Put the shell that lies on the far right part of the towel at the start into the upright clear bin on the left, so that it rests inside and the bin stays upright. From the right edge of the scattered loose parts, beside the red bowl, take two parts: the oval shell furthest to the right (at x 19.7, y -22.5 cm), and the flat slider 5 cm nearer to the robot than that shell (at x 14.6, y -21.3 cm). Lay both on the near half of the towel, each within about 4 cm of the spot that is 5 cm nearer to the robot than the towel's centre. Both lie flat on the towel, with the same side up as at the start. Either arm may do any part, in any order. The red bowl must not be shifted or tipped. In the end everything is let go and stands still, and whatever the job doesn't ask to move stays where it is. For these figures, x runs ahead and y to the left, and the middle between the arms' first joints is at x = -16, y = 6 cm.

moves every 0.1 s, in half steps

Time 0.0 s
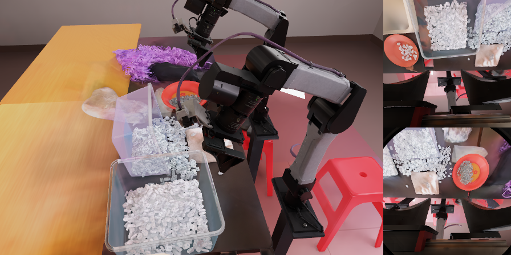C540 R508621498455589494490501599087 L517622367454589499490496599087

R498528501501508506488
R496554502503518514488
R502570504502524517480
R510566501503526519487
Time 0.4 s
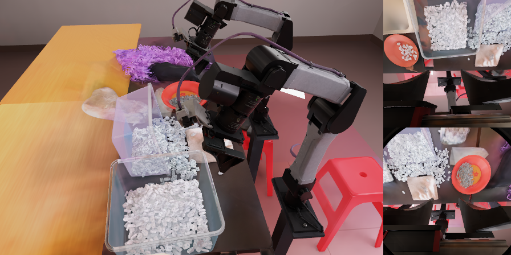C540 R505632499450586498495500600067 L517622367454589499490496599087

R509562500502524517492
R506566499501526515487
R501570502501526515487
R502566504501526515492
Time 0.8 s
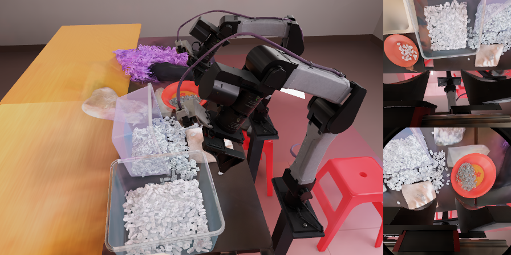C540 R505646499443582504505498600051 L517622367454589499490496599087

R502568504502526517487
R502568504502526517487
R502566504502526517493
R500566504502528517488
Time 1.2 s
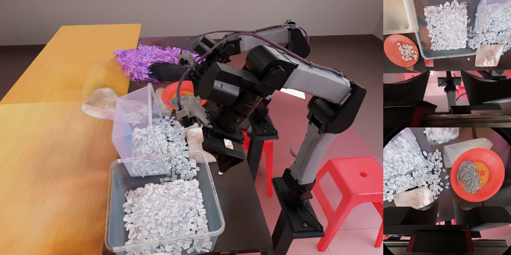C540 R504660499437577512515497599037 L517622367454589499490496599087

R498568505502528517488
R499566507502528517493
R496562509502528517500
R494552510501526515500
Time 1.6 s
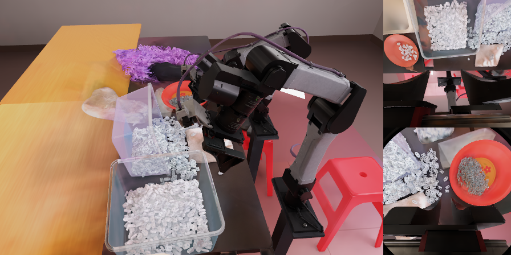C540 R503673499432571519525497597027 L517622367454589499490496599087

R494544510500524513500
R496542509501520511500
R498532505499516507500
R497524506500512504500
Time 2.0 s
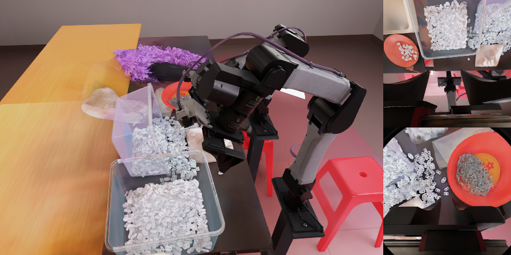C540 R502680500431568525532498595027 L517622367454589499490496599087

R491516505501510506500
R491516505500510504500
R495516503500508504500
R495514503500508504500
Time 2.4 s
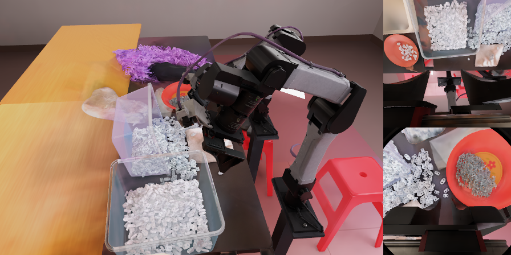C540 R501683501430567527534498594027 L517622367454589499490496599087

R495514503500508504500
R492514502500508504500
R494508501499506503500
R498502501499506503500
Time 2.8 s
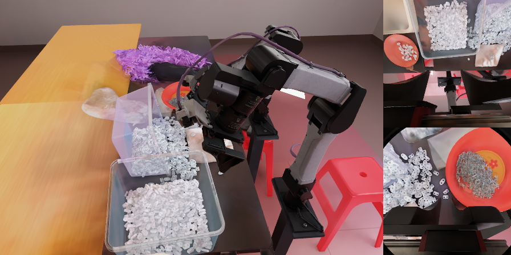C540 R500685501431566528535498594027 L517622367454589499490496599087

R497496499498506505500
R498496501498506505500
R497496499498506505500
R496494500500504504500
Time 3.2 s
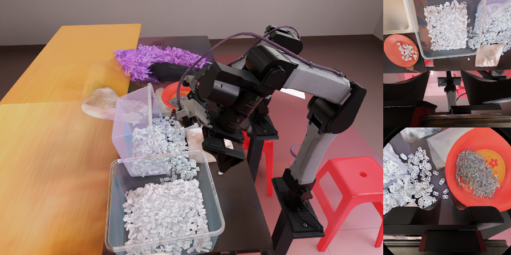C540 R500686501430566528536498593027 L517622367454589499490496599087

R497494499
R498496501
R497496499
hold
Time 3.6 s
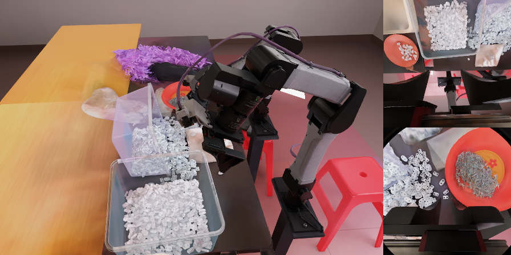C540 R500685501430565529537499593027 L517622367454589499490496599087

hold
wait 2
R498510501
R496520500
R500530500
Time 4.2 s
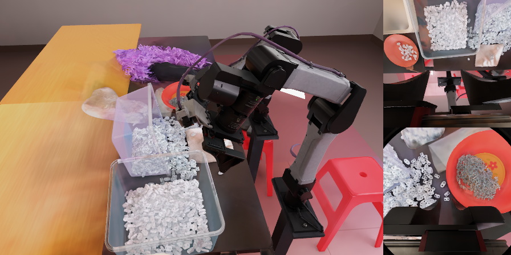C540 R499685501428563529537500593027 L517622367454589499490496599087

R507538501501500493500
R507532501499500494500
R505530502
R504526500
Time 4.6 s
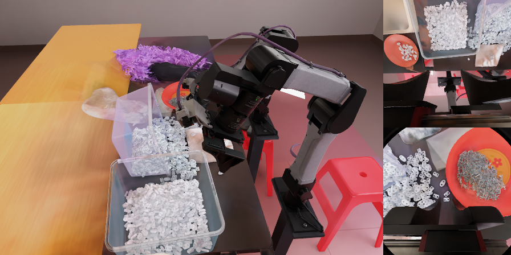C540 R499689501429564529537500593027 L517622367454589499490496599087

R505526502
R505524502
R505520502
R505516502
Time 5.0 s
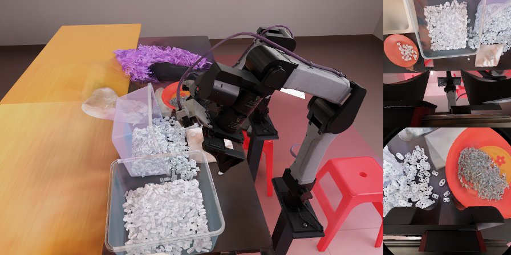C540 R499691501429564529537500593027 L517622367454589499490496599087

R505512502
R504512500
R504512500
R505512502
R503508501
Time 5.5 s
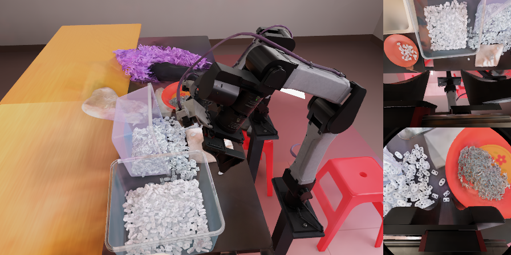C540 R499692501429564529538499593027 L517622367454589499490496599087

R503506501
R504506500
R504506498
R504506498
R504506498
R504506498
R504506498
R504506498
R504506498
R502506499
R504504498
R504502498
R504502498501500497482
R503502501501500497482
R503502501501500497490
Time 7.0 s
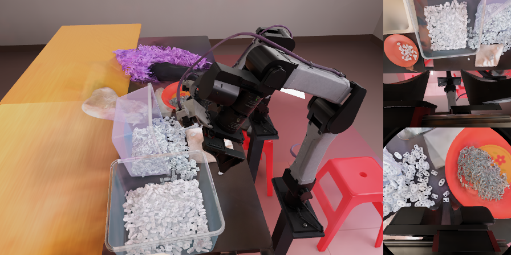C540 R499692501429564530538499593015 L517622367454589499490496599087

R503502501499500498495
R504502498499498498495
R504502498499498498495
R504494498499498498505
R501488497
R503472496
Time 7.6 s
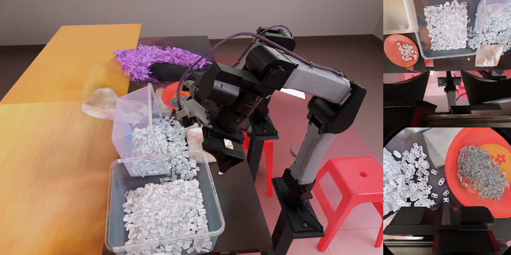C540 R500692501431566529538498593015 L517622367454589499490496599087

R504458495
R503438494499500507500
R498422492500500512500
R477422492499500519500
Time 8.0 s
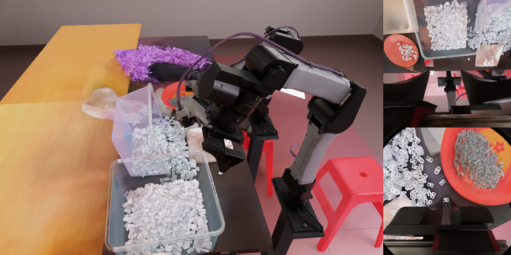C540 R507690501437572528537495593015 L517622367454589499490496599087

R460428494500502525500
R463444495501502522500
R470454498502502520500
R470454500502502520500
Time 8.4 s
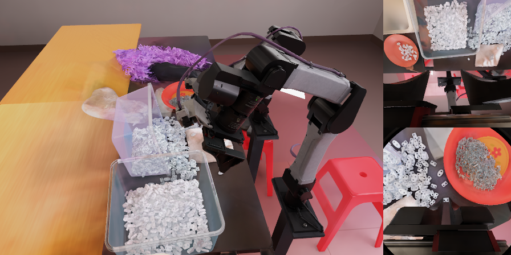C540 R506688500435571528536497593015 L517622367454589499490496599087

R470454500501502518500
R471458502502502517500
R479470503502502512500
R490486503501502506500
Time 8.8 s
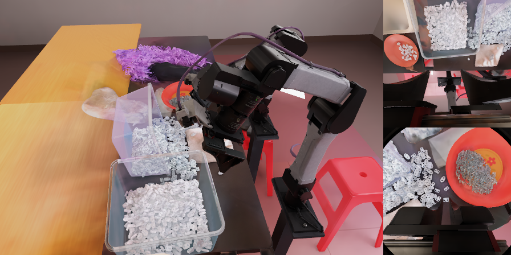C540 R503683500430566528537499593015 L517622367454589499490496599087

R496494502
R496496502
R498496501
hold
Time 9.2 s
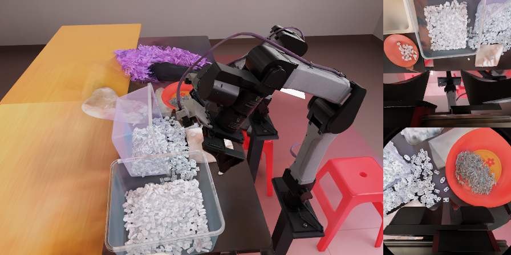C540 R502682500430565529537499593015 L517622367454589499490496599087

hold
hold
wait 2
R509492484500484500500
R520484466500468500500
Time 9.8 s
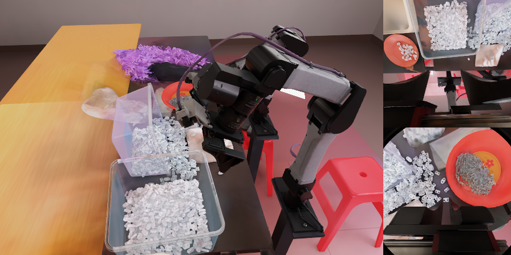C540 R502680499428564527536500593015 L517622367454589499490496599087

R535482442501452497500
R550494425501442493500
R558510414501440490500
R564522413503440489500
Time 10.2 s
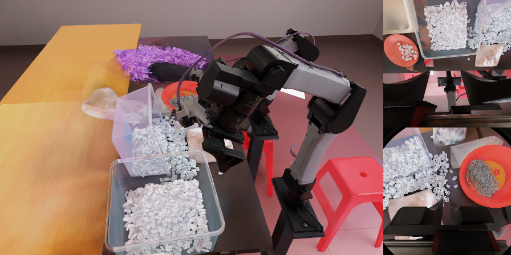C540 R507673489421561509512501599015 L517622367454589499490496599087

R554534436504454486500
R554538441504456486500
R559540433504454486500
R553540446505460488500
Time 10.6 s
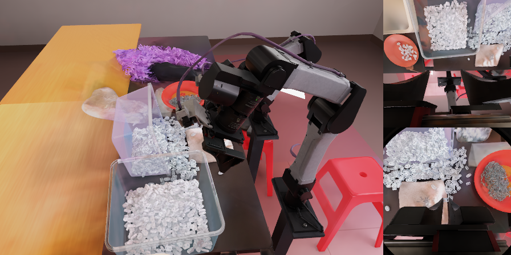C540 R513672479421561492491501600015 L517622367454589499490496599087

R553538444505458488500
R560540438507454487500
R555540450507462487500
R554544448505460488500
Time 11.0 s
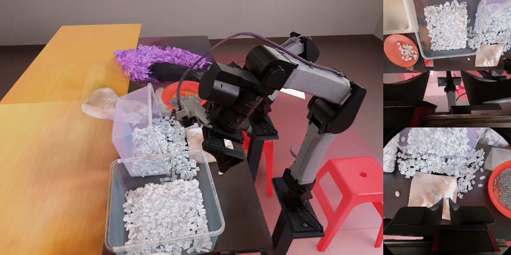C540 R518672469424560478472501596015 L517622367454589499490496599087

R555550450508460489500
R554552452508462489500
R544556464508462489500
R537560475506462490500
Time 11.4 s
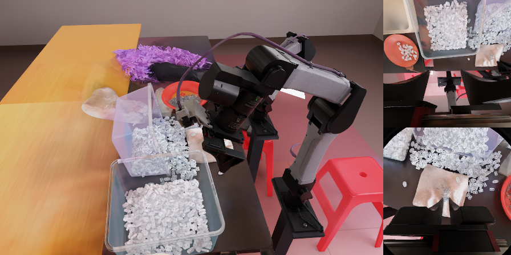C540 R523675462428561466457500590015 L517622367454589499490496599087

R536564478507462492500
R534560484508466489500
R529558491508468489500
R525556496508468489500
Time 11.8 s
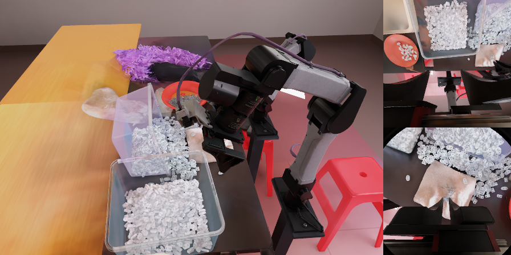C540 R525679459433561457446499584015 L517622367454589499490496599087

R527558499508468489500
R529558498506466490500
R529552498506470490500
R529550498506476490500
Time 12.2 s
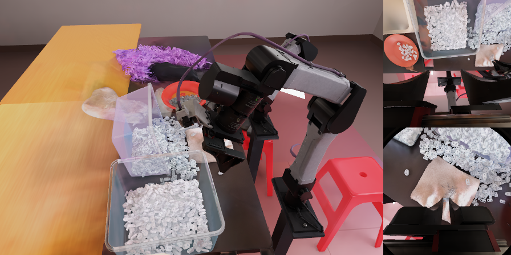C540 R525682460437562452439499579015 L517622367454589499490496599087

R528548496504482491500
R525544500504486491500
R527542504505490488500
R525538504505492488500
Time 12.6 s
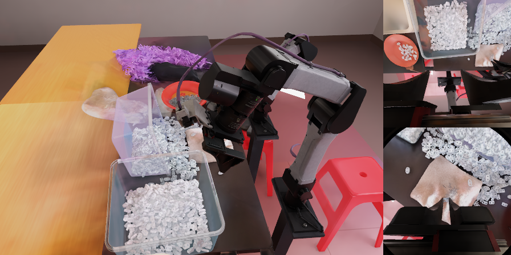C540 R525683459439561450435498576015 L517622367454589499490496599087

R524536503503492489500
R524536503503492489500
R525538504503492489500
R520530503504494491500
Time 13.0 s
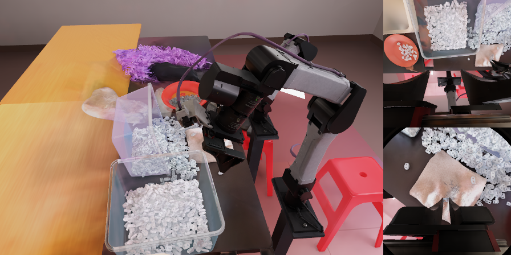C540 R527686459442564449434500575015 L517622367454589499490496599087

R510516501503496496500
R504506500
R503502501
hold
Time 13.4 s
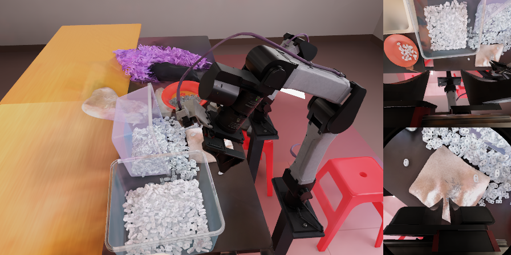C540 R528688459444565449433500574015 L517622367454589499490496599087

hold
hold
R500500500500500500514
R500500500500500500511
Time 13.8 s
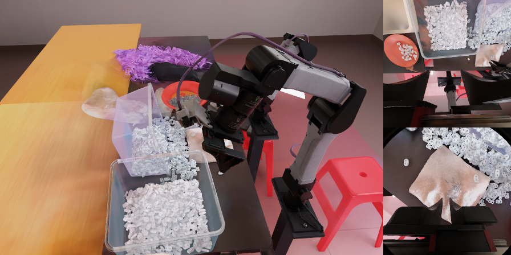C540 R528688459444565449433500574023 L517622367454589499490496599087

R500500500500500500507
hold
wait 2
R500488500
R500474500
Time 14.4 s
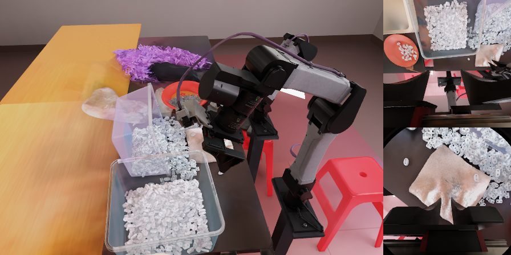C540 R529688460445566449433500574027 L517622367455589499490496599087

R492452502508492498500
R476424502515482499500
R448416510522472502500
R435426522526466502500
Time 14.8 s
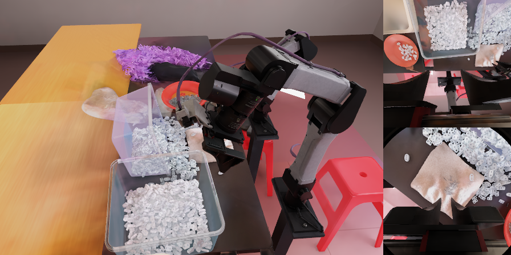C540 R527681463453575454428498569027 L517622367455589499490496599087

R427450533530460500500
R424464537532454501500
R421472539532452501500
R420474541532452501500
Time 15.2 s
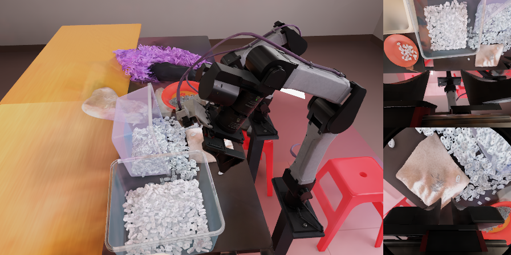C540 R518678471468586461416494555027 L517622367455589499490496599087

R417474545532452501500
R417476548532454501500
R416480550535454501500
R417482557538456500500
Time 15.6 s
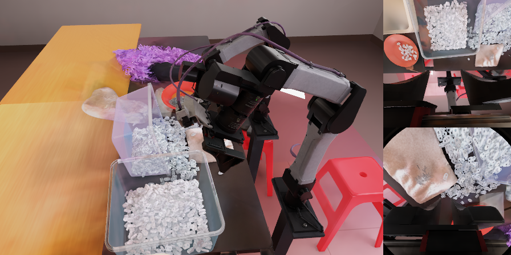C540 R507676478481593469406493534027 L517622367455589499490496599087

R417484561540456499500
R415486565542458498500
R419496569542458498500
R428504569541462496500
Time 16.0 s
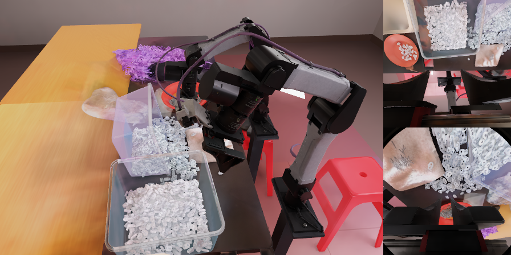C540 R496675486490598483401492513027 L517622367455589499490496599087

R448504556533470498500
R460510547529474498500
R470514541526476497500
R474520539525480496500
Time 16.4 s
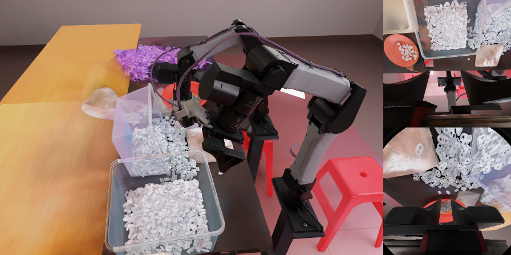C540 R491678492494600494400494498027 L517622367455589499490496599087

R477518538525482496500
R480510529520488498500
R481506524518488499500
R482508521518488499500
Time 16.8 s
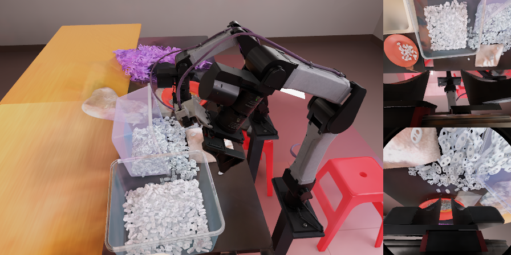C540 R491681495497600501400497491027 L517622367455589499490496599087

R482512521520486498500
R484516520521486497500
R487516518520486496500
R490514515518488495500
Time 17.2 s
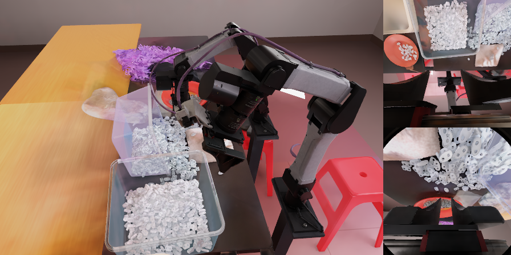C540 R489682498498600508401499486027 L517622367455589499490496599087

R493512508514490497500
R492508507511494499500
R495506503508496498500
R497506504508496498500
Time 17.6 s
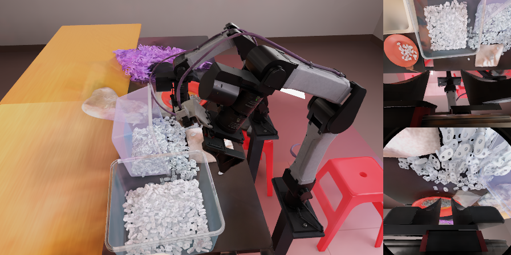C540 R489683498498599510401500484027 L517622367455589499490496599087

R496506502508496498500
R496508502505496497500
R496508502
R496504502
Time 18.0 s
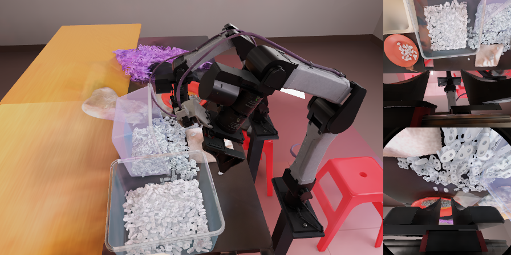C540 R489684498499599512402502482027 L517622367455589499490496599087

R496498502
R496496500
R497496499
R497496499
R497496499
R497496499
R497496499
R497496499
R497496499
R496510502
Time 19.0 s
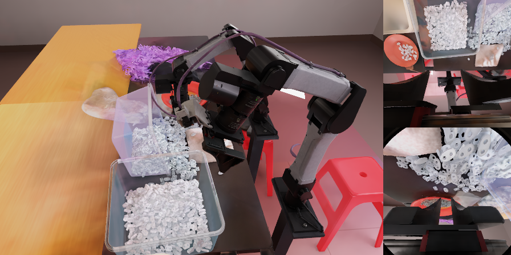C540 R489684499499599513402501482027 L517622367455589499490496599087

R498524505
R503534510
R514544513502502495500
R524548514501502490500
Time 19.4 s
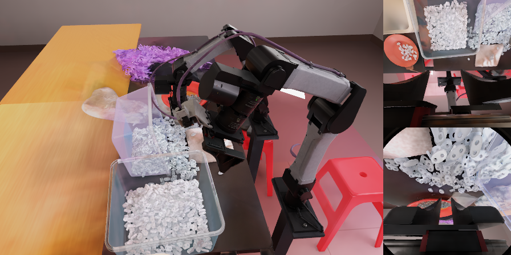C540 R486686498495599512402497481027 L517622367455589499490496599087

R524540514501502490500
R522536515502502492500
R520534516501502493500
R522536515502502492500
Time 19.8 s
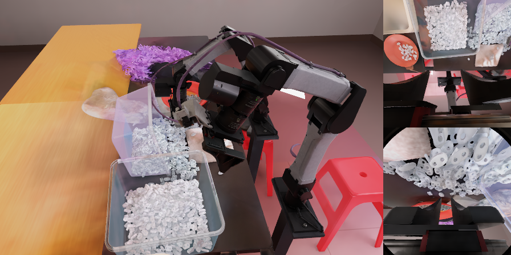C540 R486689499495599512402497480027 L517622367455589499490496599087

R524534514501502490500
R524532514501502490500
R521530514502502492500
R521528514501504493500
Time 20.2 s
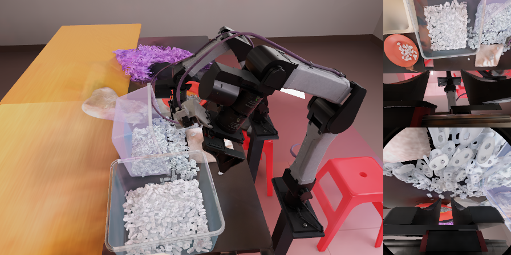C540 R486691499495599512402498480027 L517622367455589499490496599087

R523526513501504493500
R524524514501504490500
R525522512501504490500
R523520513502504492500
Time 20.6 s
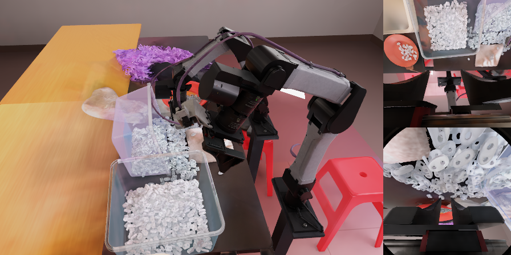C540 R486692499495599512402498480027 L517622367455589499490496599087

R523518513501504493500
R519516510501502493500
R513510507
R511510503
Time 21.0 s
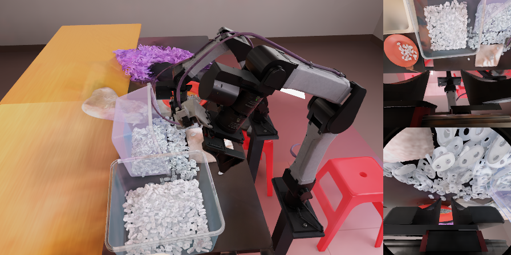C540 R487693501497599513402499481027 L517622367455589499490496599087

R511510503
R510510501
R509510500
R509508500
R509508500
R509508500
R508508498
R508508498
R508508498
R508508498
R508508498
R508508498
R504500498
R502490499
R503488496
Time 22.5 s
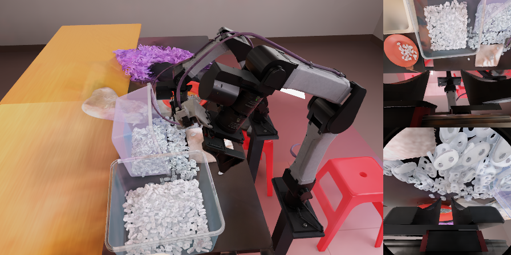C540 R488693501498599515402501481026 L517622367455589499490496599087

R506484494
R500484491
R497484490
R494484489
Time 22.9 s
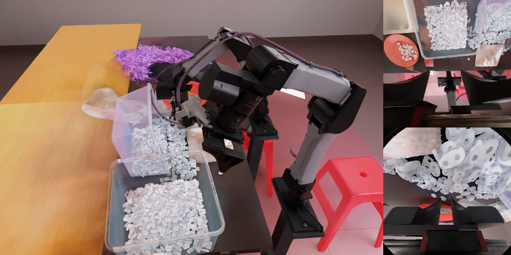C540 R489693502500599515402502481026 L517622367455589499490496599087

R494484489
R494486489
R492486489497500506500
R491486491497500506500
R492486493497500506500
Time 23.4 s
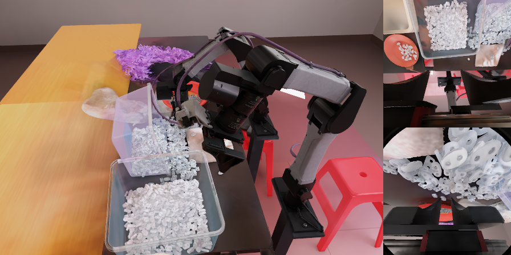C540 R490693502500599514402503481026 L517622367455589499490496599087

R492486493498500505500
R491486496
R492488498
R493488499
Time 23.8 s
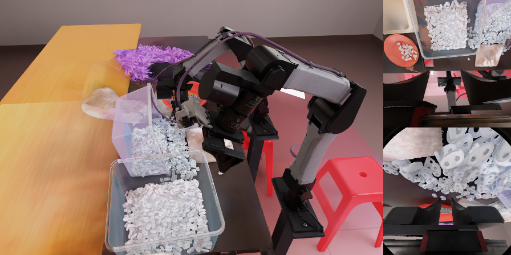C540 R489692501499599513402502482026 L517622367455589499490496599087

R493490499
R493494499
R494496501
R494496501
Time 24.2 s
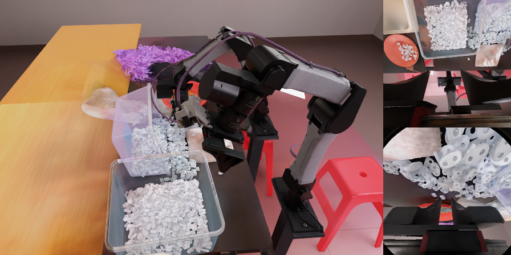C540 R489691501499599513402501481026 L517622367455589499490496599087

R496496502
hold
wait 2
R505500504503504501500
R512500505504506500500
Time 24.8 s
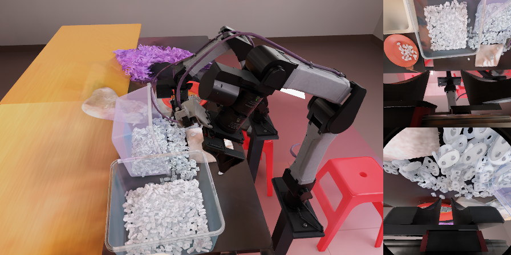C540 R489691501498599513402501482026 L517622367455589499490496599087

R512500505504504500500
R517504507504504500500
R523508508506504499500
R525512509505504497500
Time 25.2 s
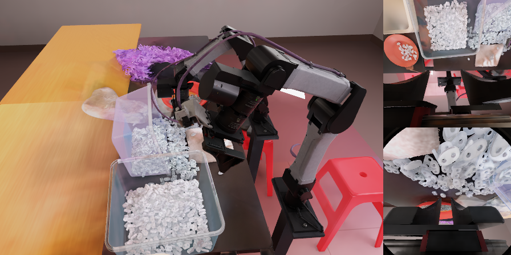C540 R490690501498599515401500484026 L517622367455589499490496599087

R522516506
R517518507
R516518505
R516516505
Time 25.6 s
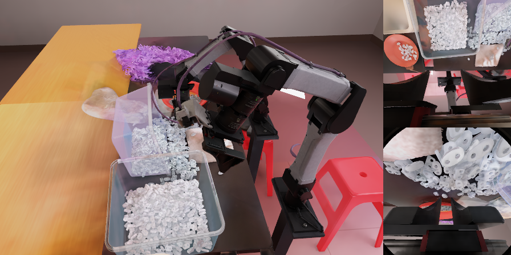C540 R490691501498599516401500485026 L517622367455589499490496599087

R514514504
R514512504
R514512504
R514512504
R511510503
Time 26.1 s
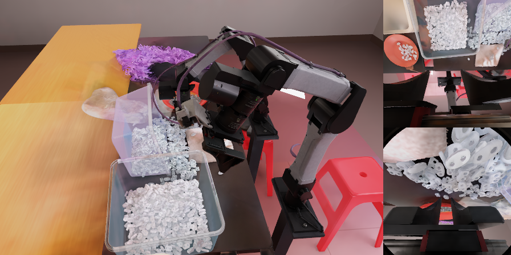C540 R492692502499599516401501485026 L517622367455589499490496599087

R505506502
hold
hold
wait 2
R498504501
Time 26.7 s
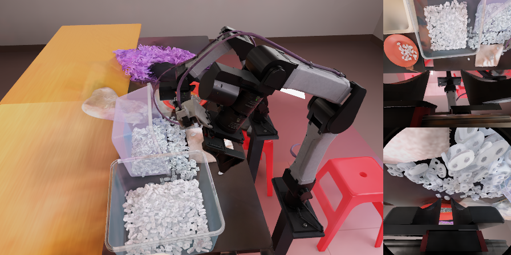C540 R492692502499599517401502485026 L517622367455589499490496599087

R498508501
R498510501
R501512502
R501512502
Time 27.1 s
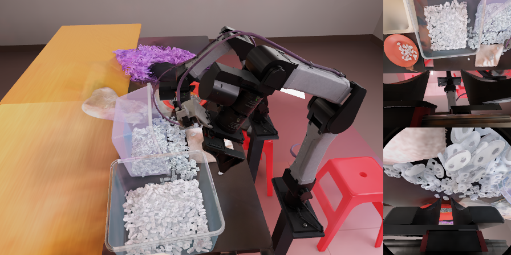C540 R491693502498599516401500485026 L517622367455589499490496599087

R504512503
R504510503
R504510503
R504510503
R504510503
R504510503
R504510503
R503510501
R503510501
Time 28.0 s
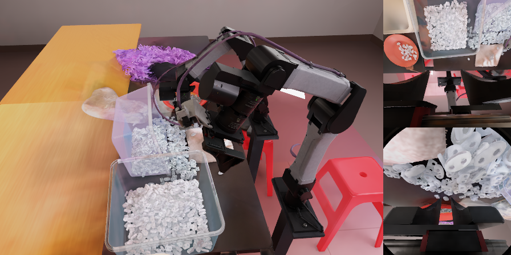C540 R491693502498599516401501485026 L517622367455589499490496599087

R503508501
hold
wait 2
R498502501
R499502503
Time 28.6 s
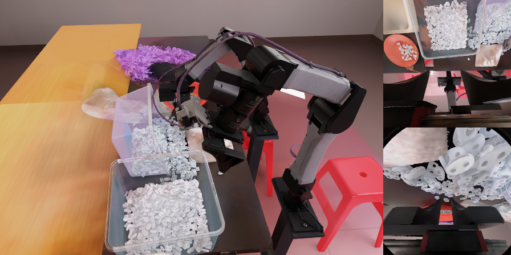C540 R492694502499599517401502485026 L517622367455589499490496599087

R498502501500500500481
R498502501500500500481
R498502501500500500490
R500502500500500500495
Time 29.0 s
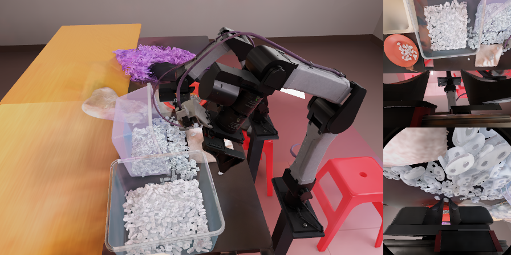C540 R491694502499599517401501485013 L517622367455589499490496599087

R500502500500500500495
R500502500500500500495
R499494498
R500488496
R500474488
R499460482
R495442471
R485424460499500510490
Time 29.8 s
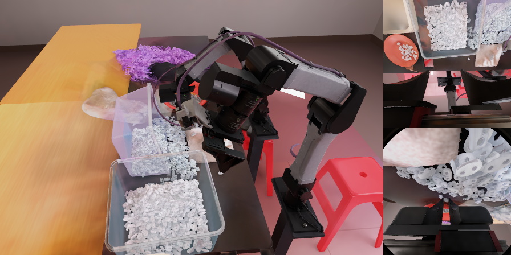C540 R494692500505598518402507484013 L517622367455589499490496599087

R480432468498502513490
R480446479497502515490
R481456490497504515490
R484460491496502514490
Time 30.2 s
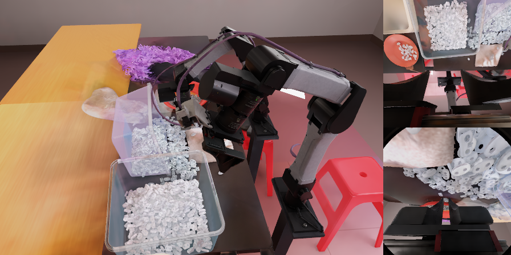C540 R494689498504598518401507484013 L517622367455589499490496599087

R484460491496502514490
R484460491498502513490
R486466492498502513490
R492480493498500508490
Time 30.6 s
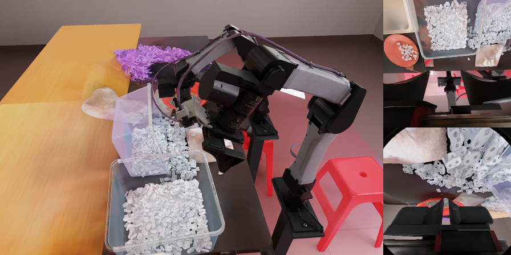C540 R492685497499599517401501485013 L517622367455589499490496599087

R498494496
hold
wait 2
R515492481500516500490
R530482463500532500490
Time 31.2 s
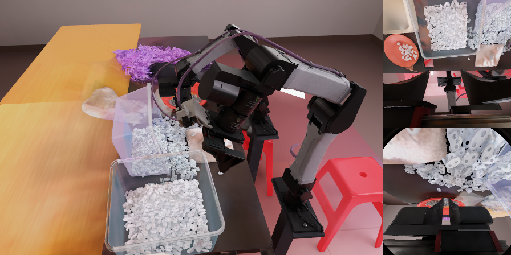C540 R493684496499599517401502488013 L517622367455589499490496599087

R545478444500542500490
R548476437500548504490
R542480447498542505490
R545484446498544505490
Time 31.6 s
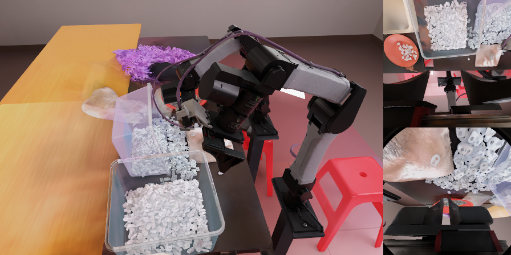C540 R501680486503598518400502506013 L517622367455589499490496599087

R551490443497546504490
R551494443496542502490
R553496439496544502490
R560498438496546502490
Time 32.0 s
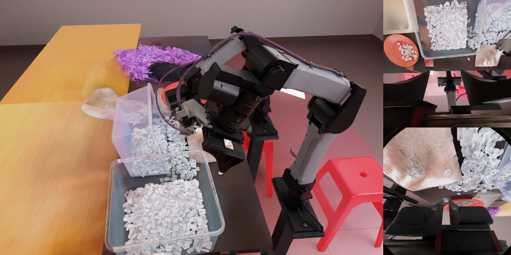C540 R508679476505598518403500523013 L517622367455589499490496599087

R556500440496542502490
R561502440497544499490
R566504441498546496490
R563504445498544496490
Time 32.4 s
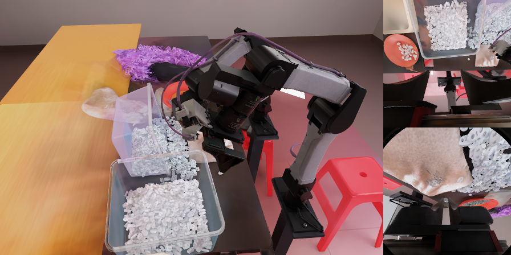C540 R516679466506598517408499540013 L517622367455589499490496599087

R564508442498544496490
R565508440498546496490
R563510445498544496490
R556522456500544496490
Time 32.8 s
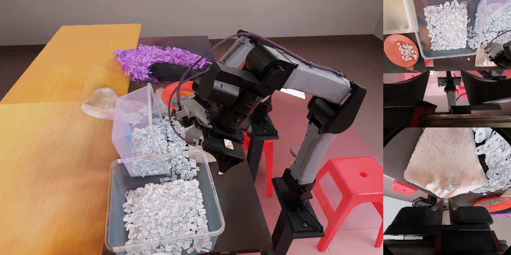C540 R524679456508599514417499556013 L517622367455589499490496599087

R546534468500544496490
R540540478501540493490
R534538486502530492490
R527540495504528491490
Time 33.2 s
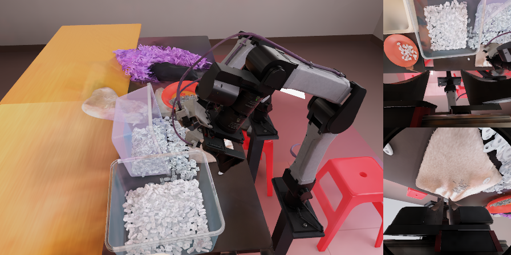C540 R528681452509599511428499570013 L517622367455589499490496599087

R522544502504526491490
R519546506506524490490
R519546510505522488490
R517544511505520488490
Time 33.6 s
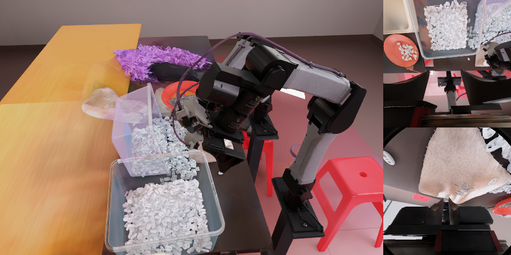C540 R529684450509599509435499576013 L517622367455589499490496599087

R517544511505516488490
R514544513505512488490
R515538515505508488490
R515532515508506489490
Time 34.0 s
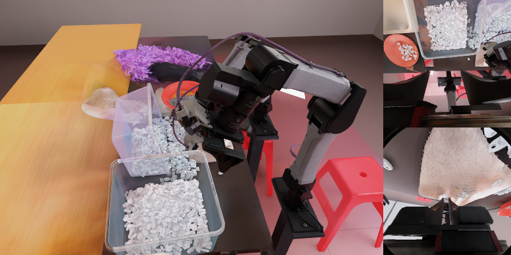C540 R529687450510599509439499579013 L517622367455589499490496599087

R514528513506504490490
R514528513506504490490
R514526513506502490490
R514526513506502490490
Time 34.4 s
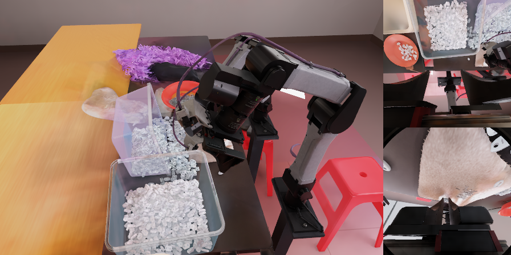C540 R529688450511599509439499579013 L517622367455589499490496599087

R511522512504502491490
R507512508
R502504504
hold
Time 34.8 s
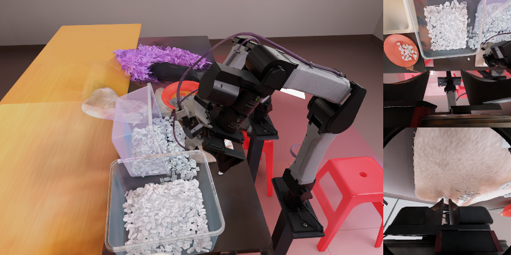C540 R531690452515598511440500580013 L517622367455589499490496599087

hold
hold
R500500500500500500514
R500500500500500500513
R498500501500500500510
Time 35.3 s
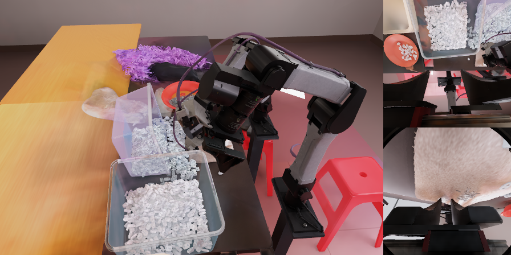C540 R531690452515598511440500580024 L517622367455589499490496599087

hold
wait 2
R500480500496496505500
R500462500491494509500
R481434506482488521500
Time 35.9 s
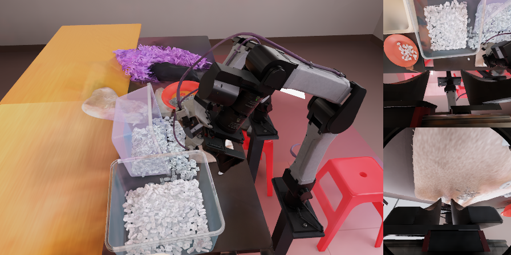C540 R531690452515598511440500580025 L517622367455589499490496599087

R458410511472484531500
R435424522471482534500
R424452532473480530500
R425476534479478525500
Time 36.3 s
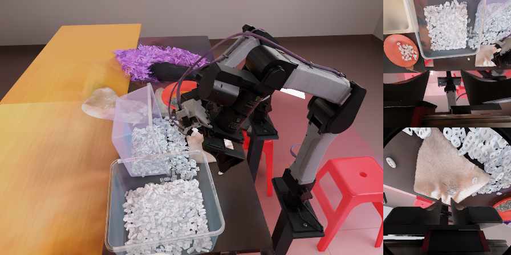C540 R520680456497600495437502577025 L517622367455589499490496599087

R434488534480478522500
R444490526480478522500
R451488520482478521500
R462486514485480518500
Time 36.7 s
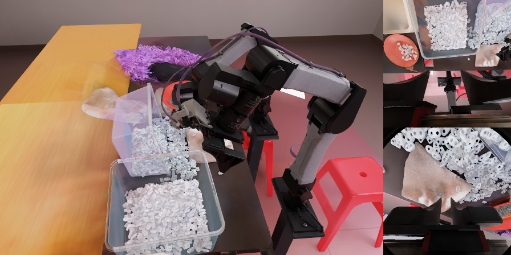C540 R510682461488598486432502573025 L517622367455589499490496599087

R473484508487484514500
R478486505488484516500
R480486504488486516500
R484486504488488516500
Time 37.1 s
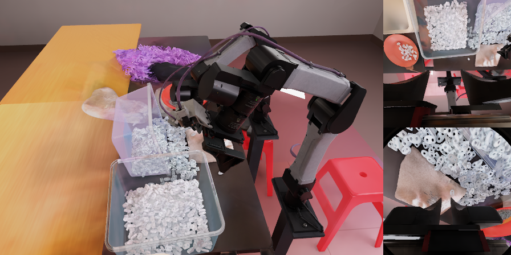C540 R506683463485597482429502570025 L517622367455589499490496599087

R483484502488488516500
R485482501488488516500
R485482501488490516500
R485482501488490516500
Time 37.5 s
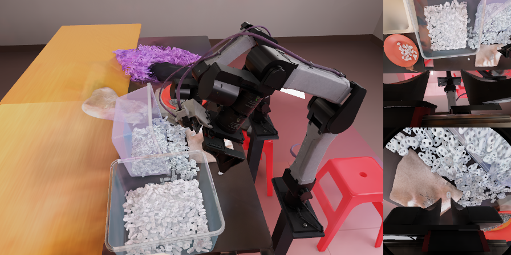C540 R503685464480595476426502568025 L517622367455589499490496599087

R490480499491492512500
R494478497493492508500
R496478493495494507500
R494478494496496509500
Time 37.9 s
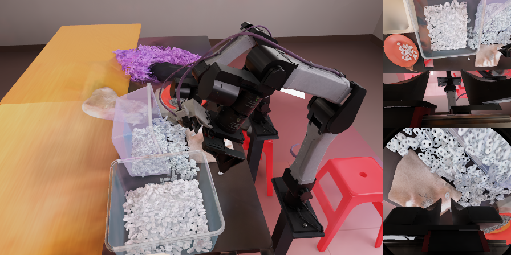C540 R503685464480594474425502566025 L517622367455589499490496599087

R495478496496496509500
R495478496496496509500
R498480496497496506500
R498488496
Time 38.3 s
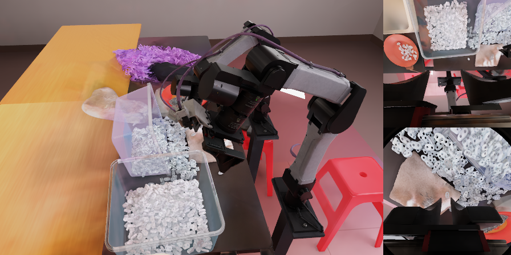C540 R503683464477593472424501565025 L517622367455589499490496599087

R499496498
hold
hold
R499510503
R500520504
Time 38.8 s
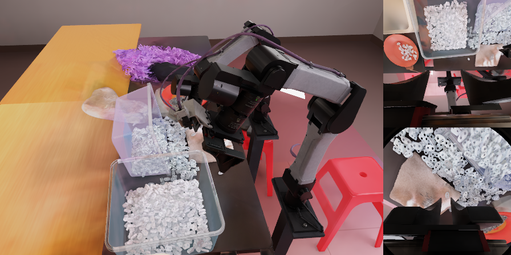C540 R502683464476593471424500565025 L517622367455589499490496599087

R501522506
R504524507
R503524505
R505528504
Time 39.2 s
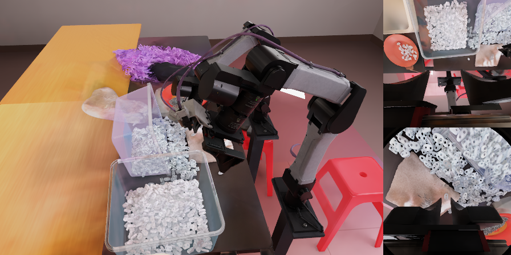C540 R502685464475592471424499564025 L517622367455589499490496599087

R505530504
R502532504
R502530504502502495500
R505532504502502492500
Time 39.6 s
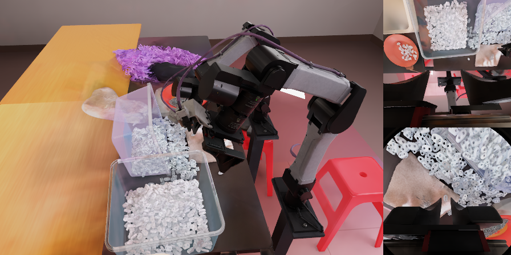C540 R501686464473592471424499564025 L517622367455589499490496599087

R507528505502502492500
R506526503502502492500
R506524503502502492500
R506522503502500492500
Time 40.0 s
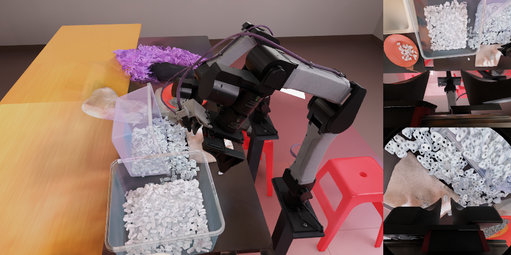C540 R501687464474592471424499564025 L517622367455589499490496599087

R506522503503500494500
R504516503
R501510502
R501506502
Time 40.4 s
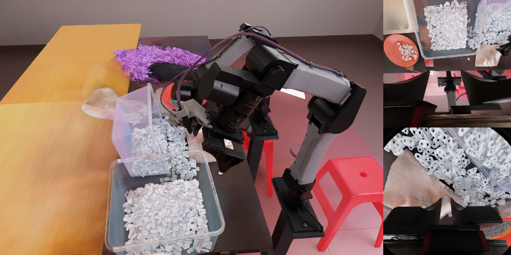C540 R502689464476593471424500564025 L517622367455589499490496599087

hold
hold
hold
hold
R500500500500500500483
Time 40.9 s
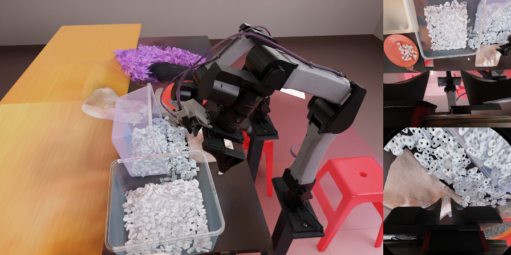C540 R502689465477593472424501564021 L517622367455589499490496599087

R498500501500500500483
R498500501500500500491
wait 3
R498488501
R498476501
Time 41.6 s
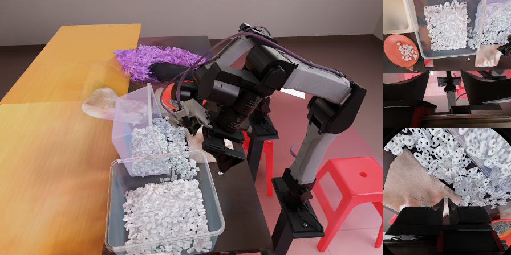C540 R502689465477593472424501565011 L517622367455589499490496599087

R495448496
R488418491
R475422488497500511500
R473440488496500514500
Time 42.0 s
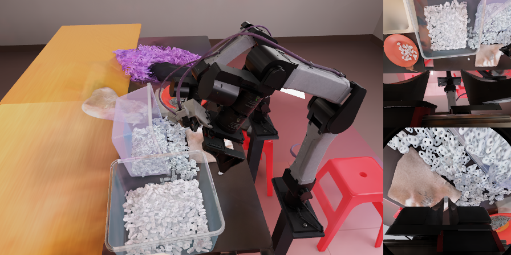C540 R503684465481594473424503565011 L517622367455589499490496599087

R485458492497500511500
R487466493498500508500
R487466493499500510500
R487466493499500510500
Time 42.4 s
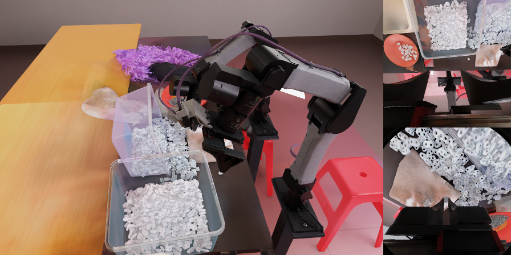C540 R502683465480594473424502565011 L517622367455589499490496599087

R488470495498502508500
R491480496498502505500
R496492497
hold
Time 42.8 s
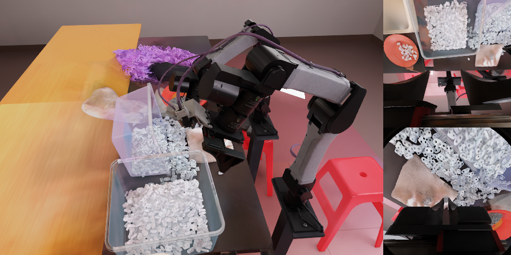C540 R501679464477593472424500565011 L517622367455589499490496599087

hold
hold
R504480477496498502500 L504502486
R507462458494496506500 L509506475
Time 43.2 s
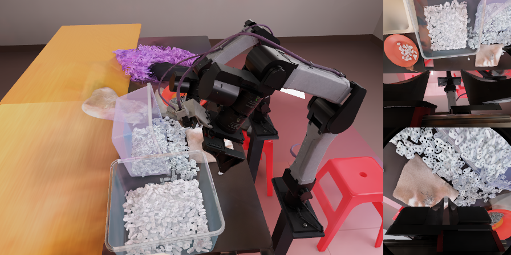C540 R502678463477593472424501564011 L517622367455589499490496599087

R506444440490496508500 L513508461
R506436435490498508500 L519512451
R505442438492500507500 L517512452
R506446440491502505500 L517514452501506502500
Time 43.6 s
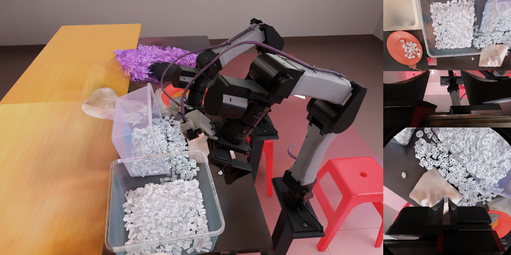C540 R503668452474591467421500561011 L519624359455589497487496599087

R507446442493502504500 L515512453501508502500
R505446443493502504500 L515512453501508502500
R503444439492502507500 L514512454501508502500
R505446438493502504500 L514516451503508501500
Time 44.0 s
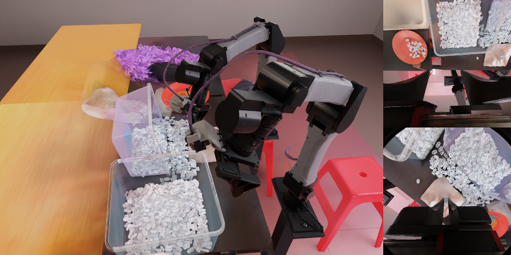C540 R504658441472588462420500560011 L523624350454589497487497599087

R507450442495502503500 L513520452504506500500
R500458436495502503500 L509520463504506500500
R494472430496502502500 L506516474503508501500
R491484430499502498500 L503514480503508501500
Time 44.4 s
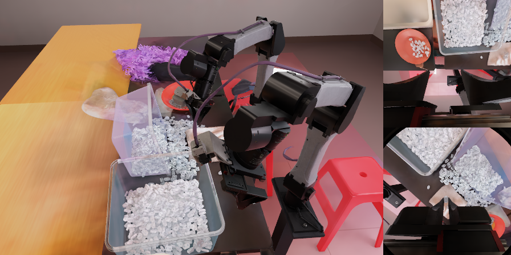C540 R505647430468584457419500559011 L525626344454589497488497599087

R488498427499502498500 L500512487503506501500
R480506422 L498512492
R477510424499502498500 L498510496
R473518421499502498500 L498508496
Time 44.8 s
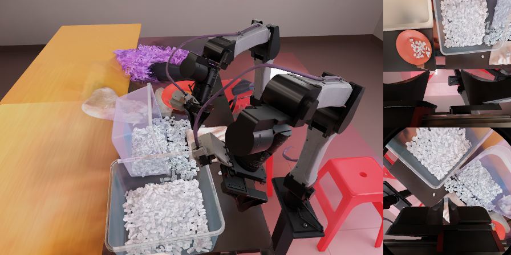C540 R504643418467583454418500558011 L525626343454589498490497599087

R470524421498502501500 L498508496
R470526421 L498508496
R468528417500502500500 L498508496
R466526416 L499506498
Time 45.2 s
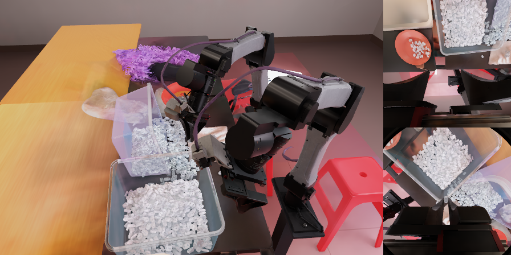C540 R499642403466580451418500557011 L525627343454589499490496599087

R468530420
R469544421504502495500
R466558421505502497500
R467564427507504496500
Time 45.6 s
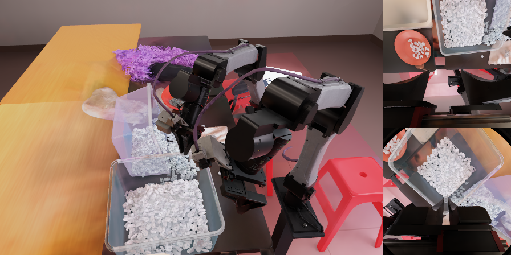C540 R495644390466580450418500557011 L525627343454589500491495599087

R469584439507504496500
R470598450505502497500
R473602458505502497500
R476614468507502496500
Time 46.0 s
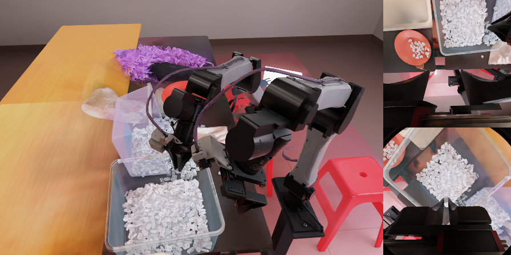C540 R491652381464578449418500557011 L525627343454589500491495599087

R480626472511502494500
R487632480511502492500
R492616490513502491500
R495608496513502491500
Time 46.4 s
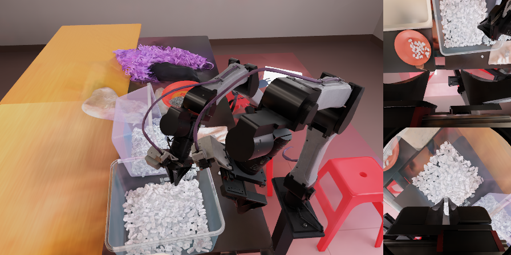C540 R488662377464579449418500558011 L525627343454589500491495599087

R494598494511500494500
R493598492511500494500
R496600497511500492500
R499596498511500492500
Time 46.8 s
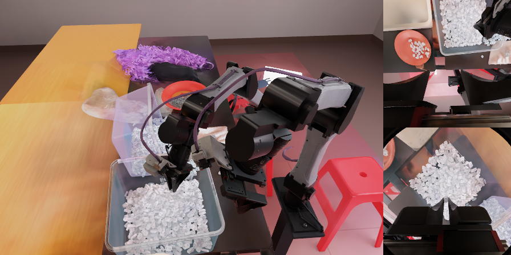C540 R487667375464578449418500558011 L525627343454589500491495599087

R500588500511500492500
R500584500512500493500
R499584498511500494500
R497580499509500495500
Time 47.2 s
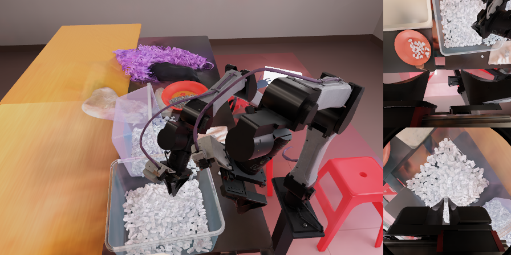C540 R486670374464579449418500558011 L525627343454589500491495599087

R498576501509500495500
R501574506511500492500
R501572506511500492500
R501568506510500492500
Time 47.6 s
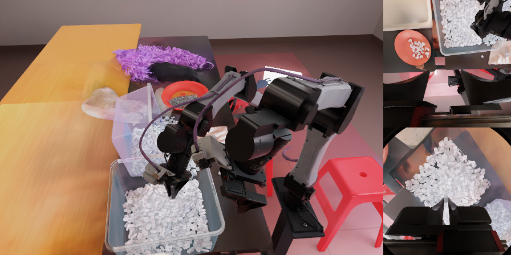C540 R486672374465579450418500558011 L525627343454589500491495599087

R501560506511500494500
R501556506509500495500
R501554506509500495500
R501550506509500495500
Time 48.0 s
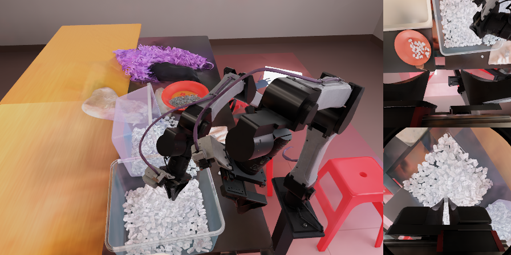C540 R486676374466580451418500558011 L525627343454589500491495599087

R503540505507500496500
R500524504
R499506503
hold
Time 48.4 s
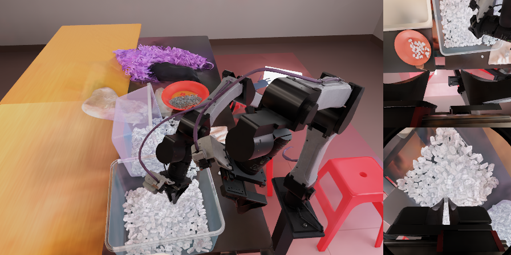C540 R486680375467582453419500558011 L525627343454589500491495599087

hold
R500496500
R500494500
R500494500
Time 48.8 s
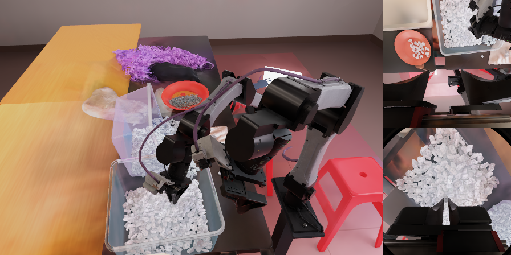C540 R486681375467582454419500558011 L525627343454589500491495599087

R500492500
R500492500
R500494500
R500494500
R499492498498500501515
R499492498498500501515
R500492500498500501510
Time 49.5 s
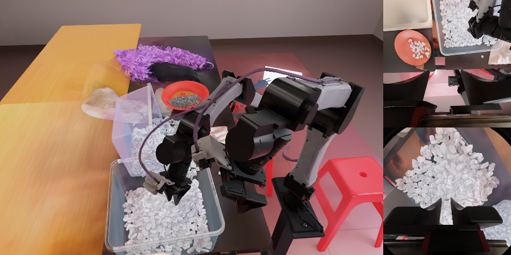C540 R486681375467582453419500558025 L525627343454589500491495599087

R499492498
R500492500
R500490500
R503470505
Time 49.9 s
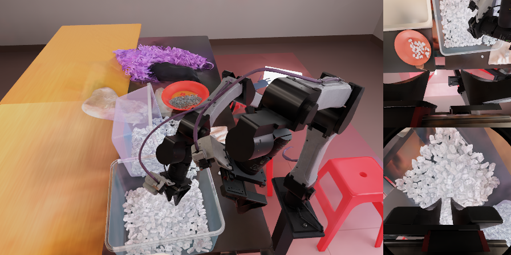C540 R486681375467582454419500558025 L525627343454589500491495599087

R507450512
R514414522
R514380526
R514354526492500507500
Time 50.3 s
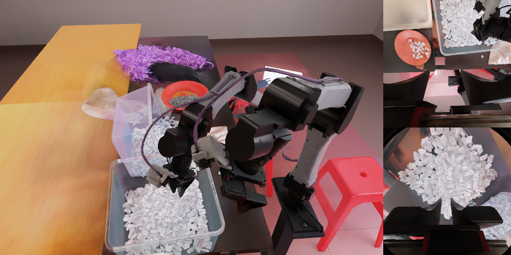C540 R490676379470585457419500558025 L525627343454589500491495599087

R510340522489500508500
R512344530489500508511
R517354539489500508511
R523384547490500508532
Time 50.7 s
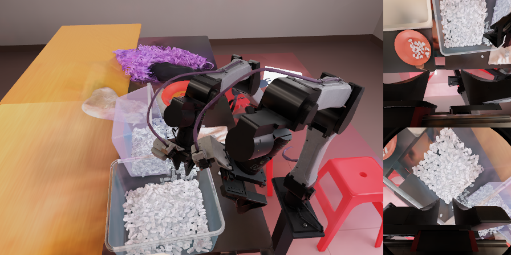C540 R495654385469584456418500558040 L525627343454589500491495599087

R524410548490500508526
R524438548495500503515
R519462542
R508484527
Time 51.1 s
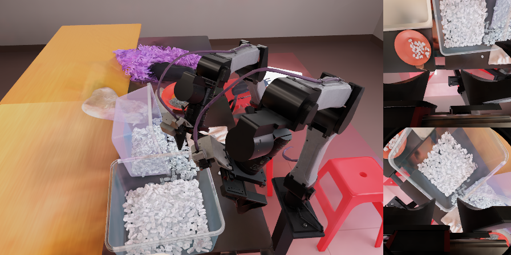C540 R499643392466582453418500558060 L525627343454589500491495599087

R505492527499500498527
R506490524499500498527
R506482524498500501515
R507476521
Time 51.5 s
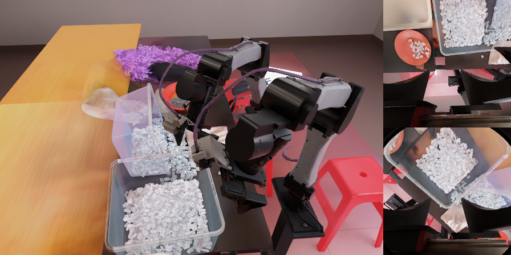C540 R501643395467583455418499558087 L525627343454589500491495599087

R506478519
R503480519
R503482519
R502484517
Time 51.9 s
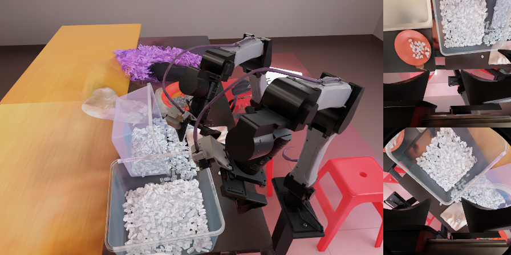C540 R502642398467583455418499558087 L525627343454589500491495599087

R500486512
R497488506
R496490505
R496492505
R496492505
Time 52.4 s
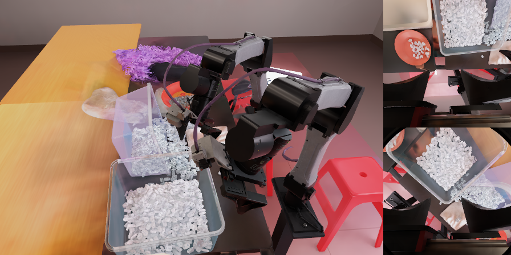C540 R502641399466582454419499558087 L525627343454589500491495599087

R497492504
R500492500
R502496499
hold
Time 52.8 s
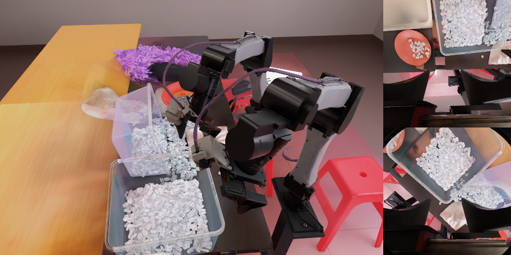C540 R502640399466582454419499558087 L525627343454589500491495599087

hold
hold
hold
hold
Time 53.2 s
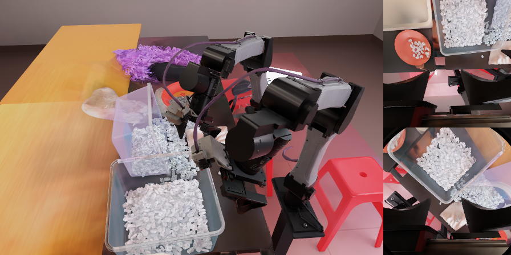C540 R502640399467582453418500558087 L525627343454589500491495599087

hold
hold
hold
hold
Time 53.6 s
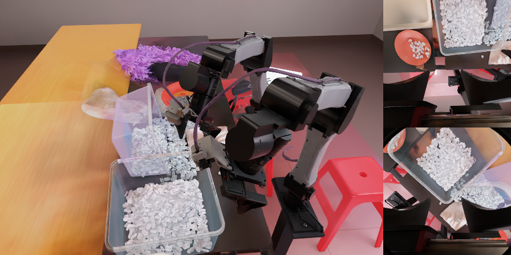C540 R502640399467582453418500558087 L525627343454589500491495599087

hold
hold
hold
hold
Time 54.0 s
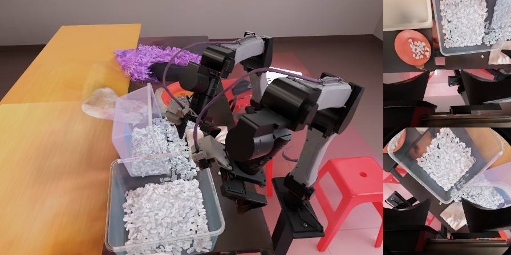C540 R502640399466582453418500558087 L525627343454589500490495599087

hold
hold
hold
hold
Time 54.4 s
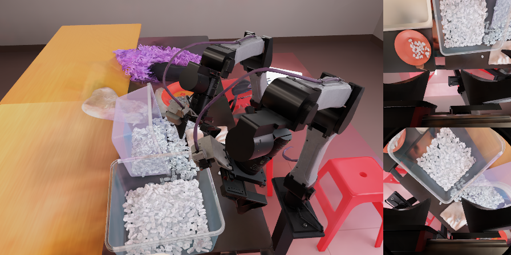C540 R502640399466582453418500558087 L525627343454589500490495599087

done
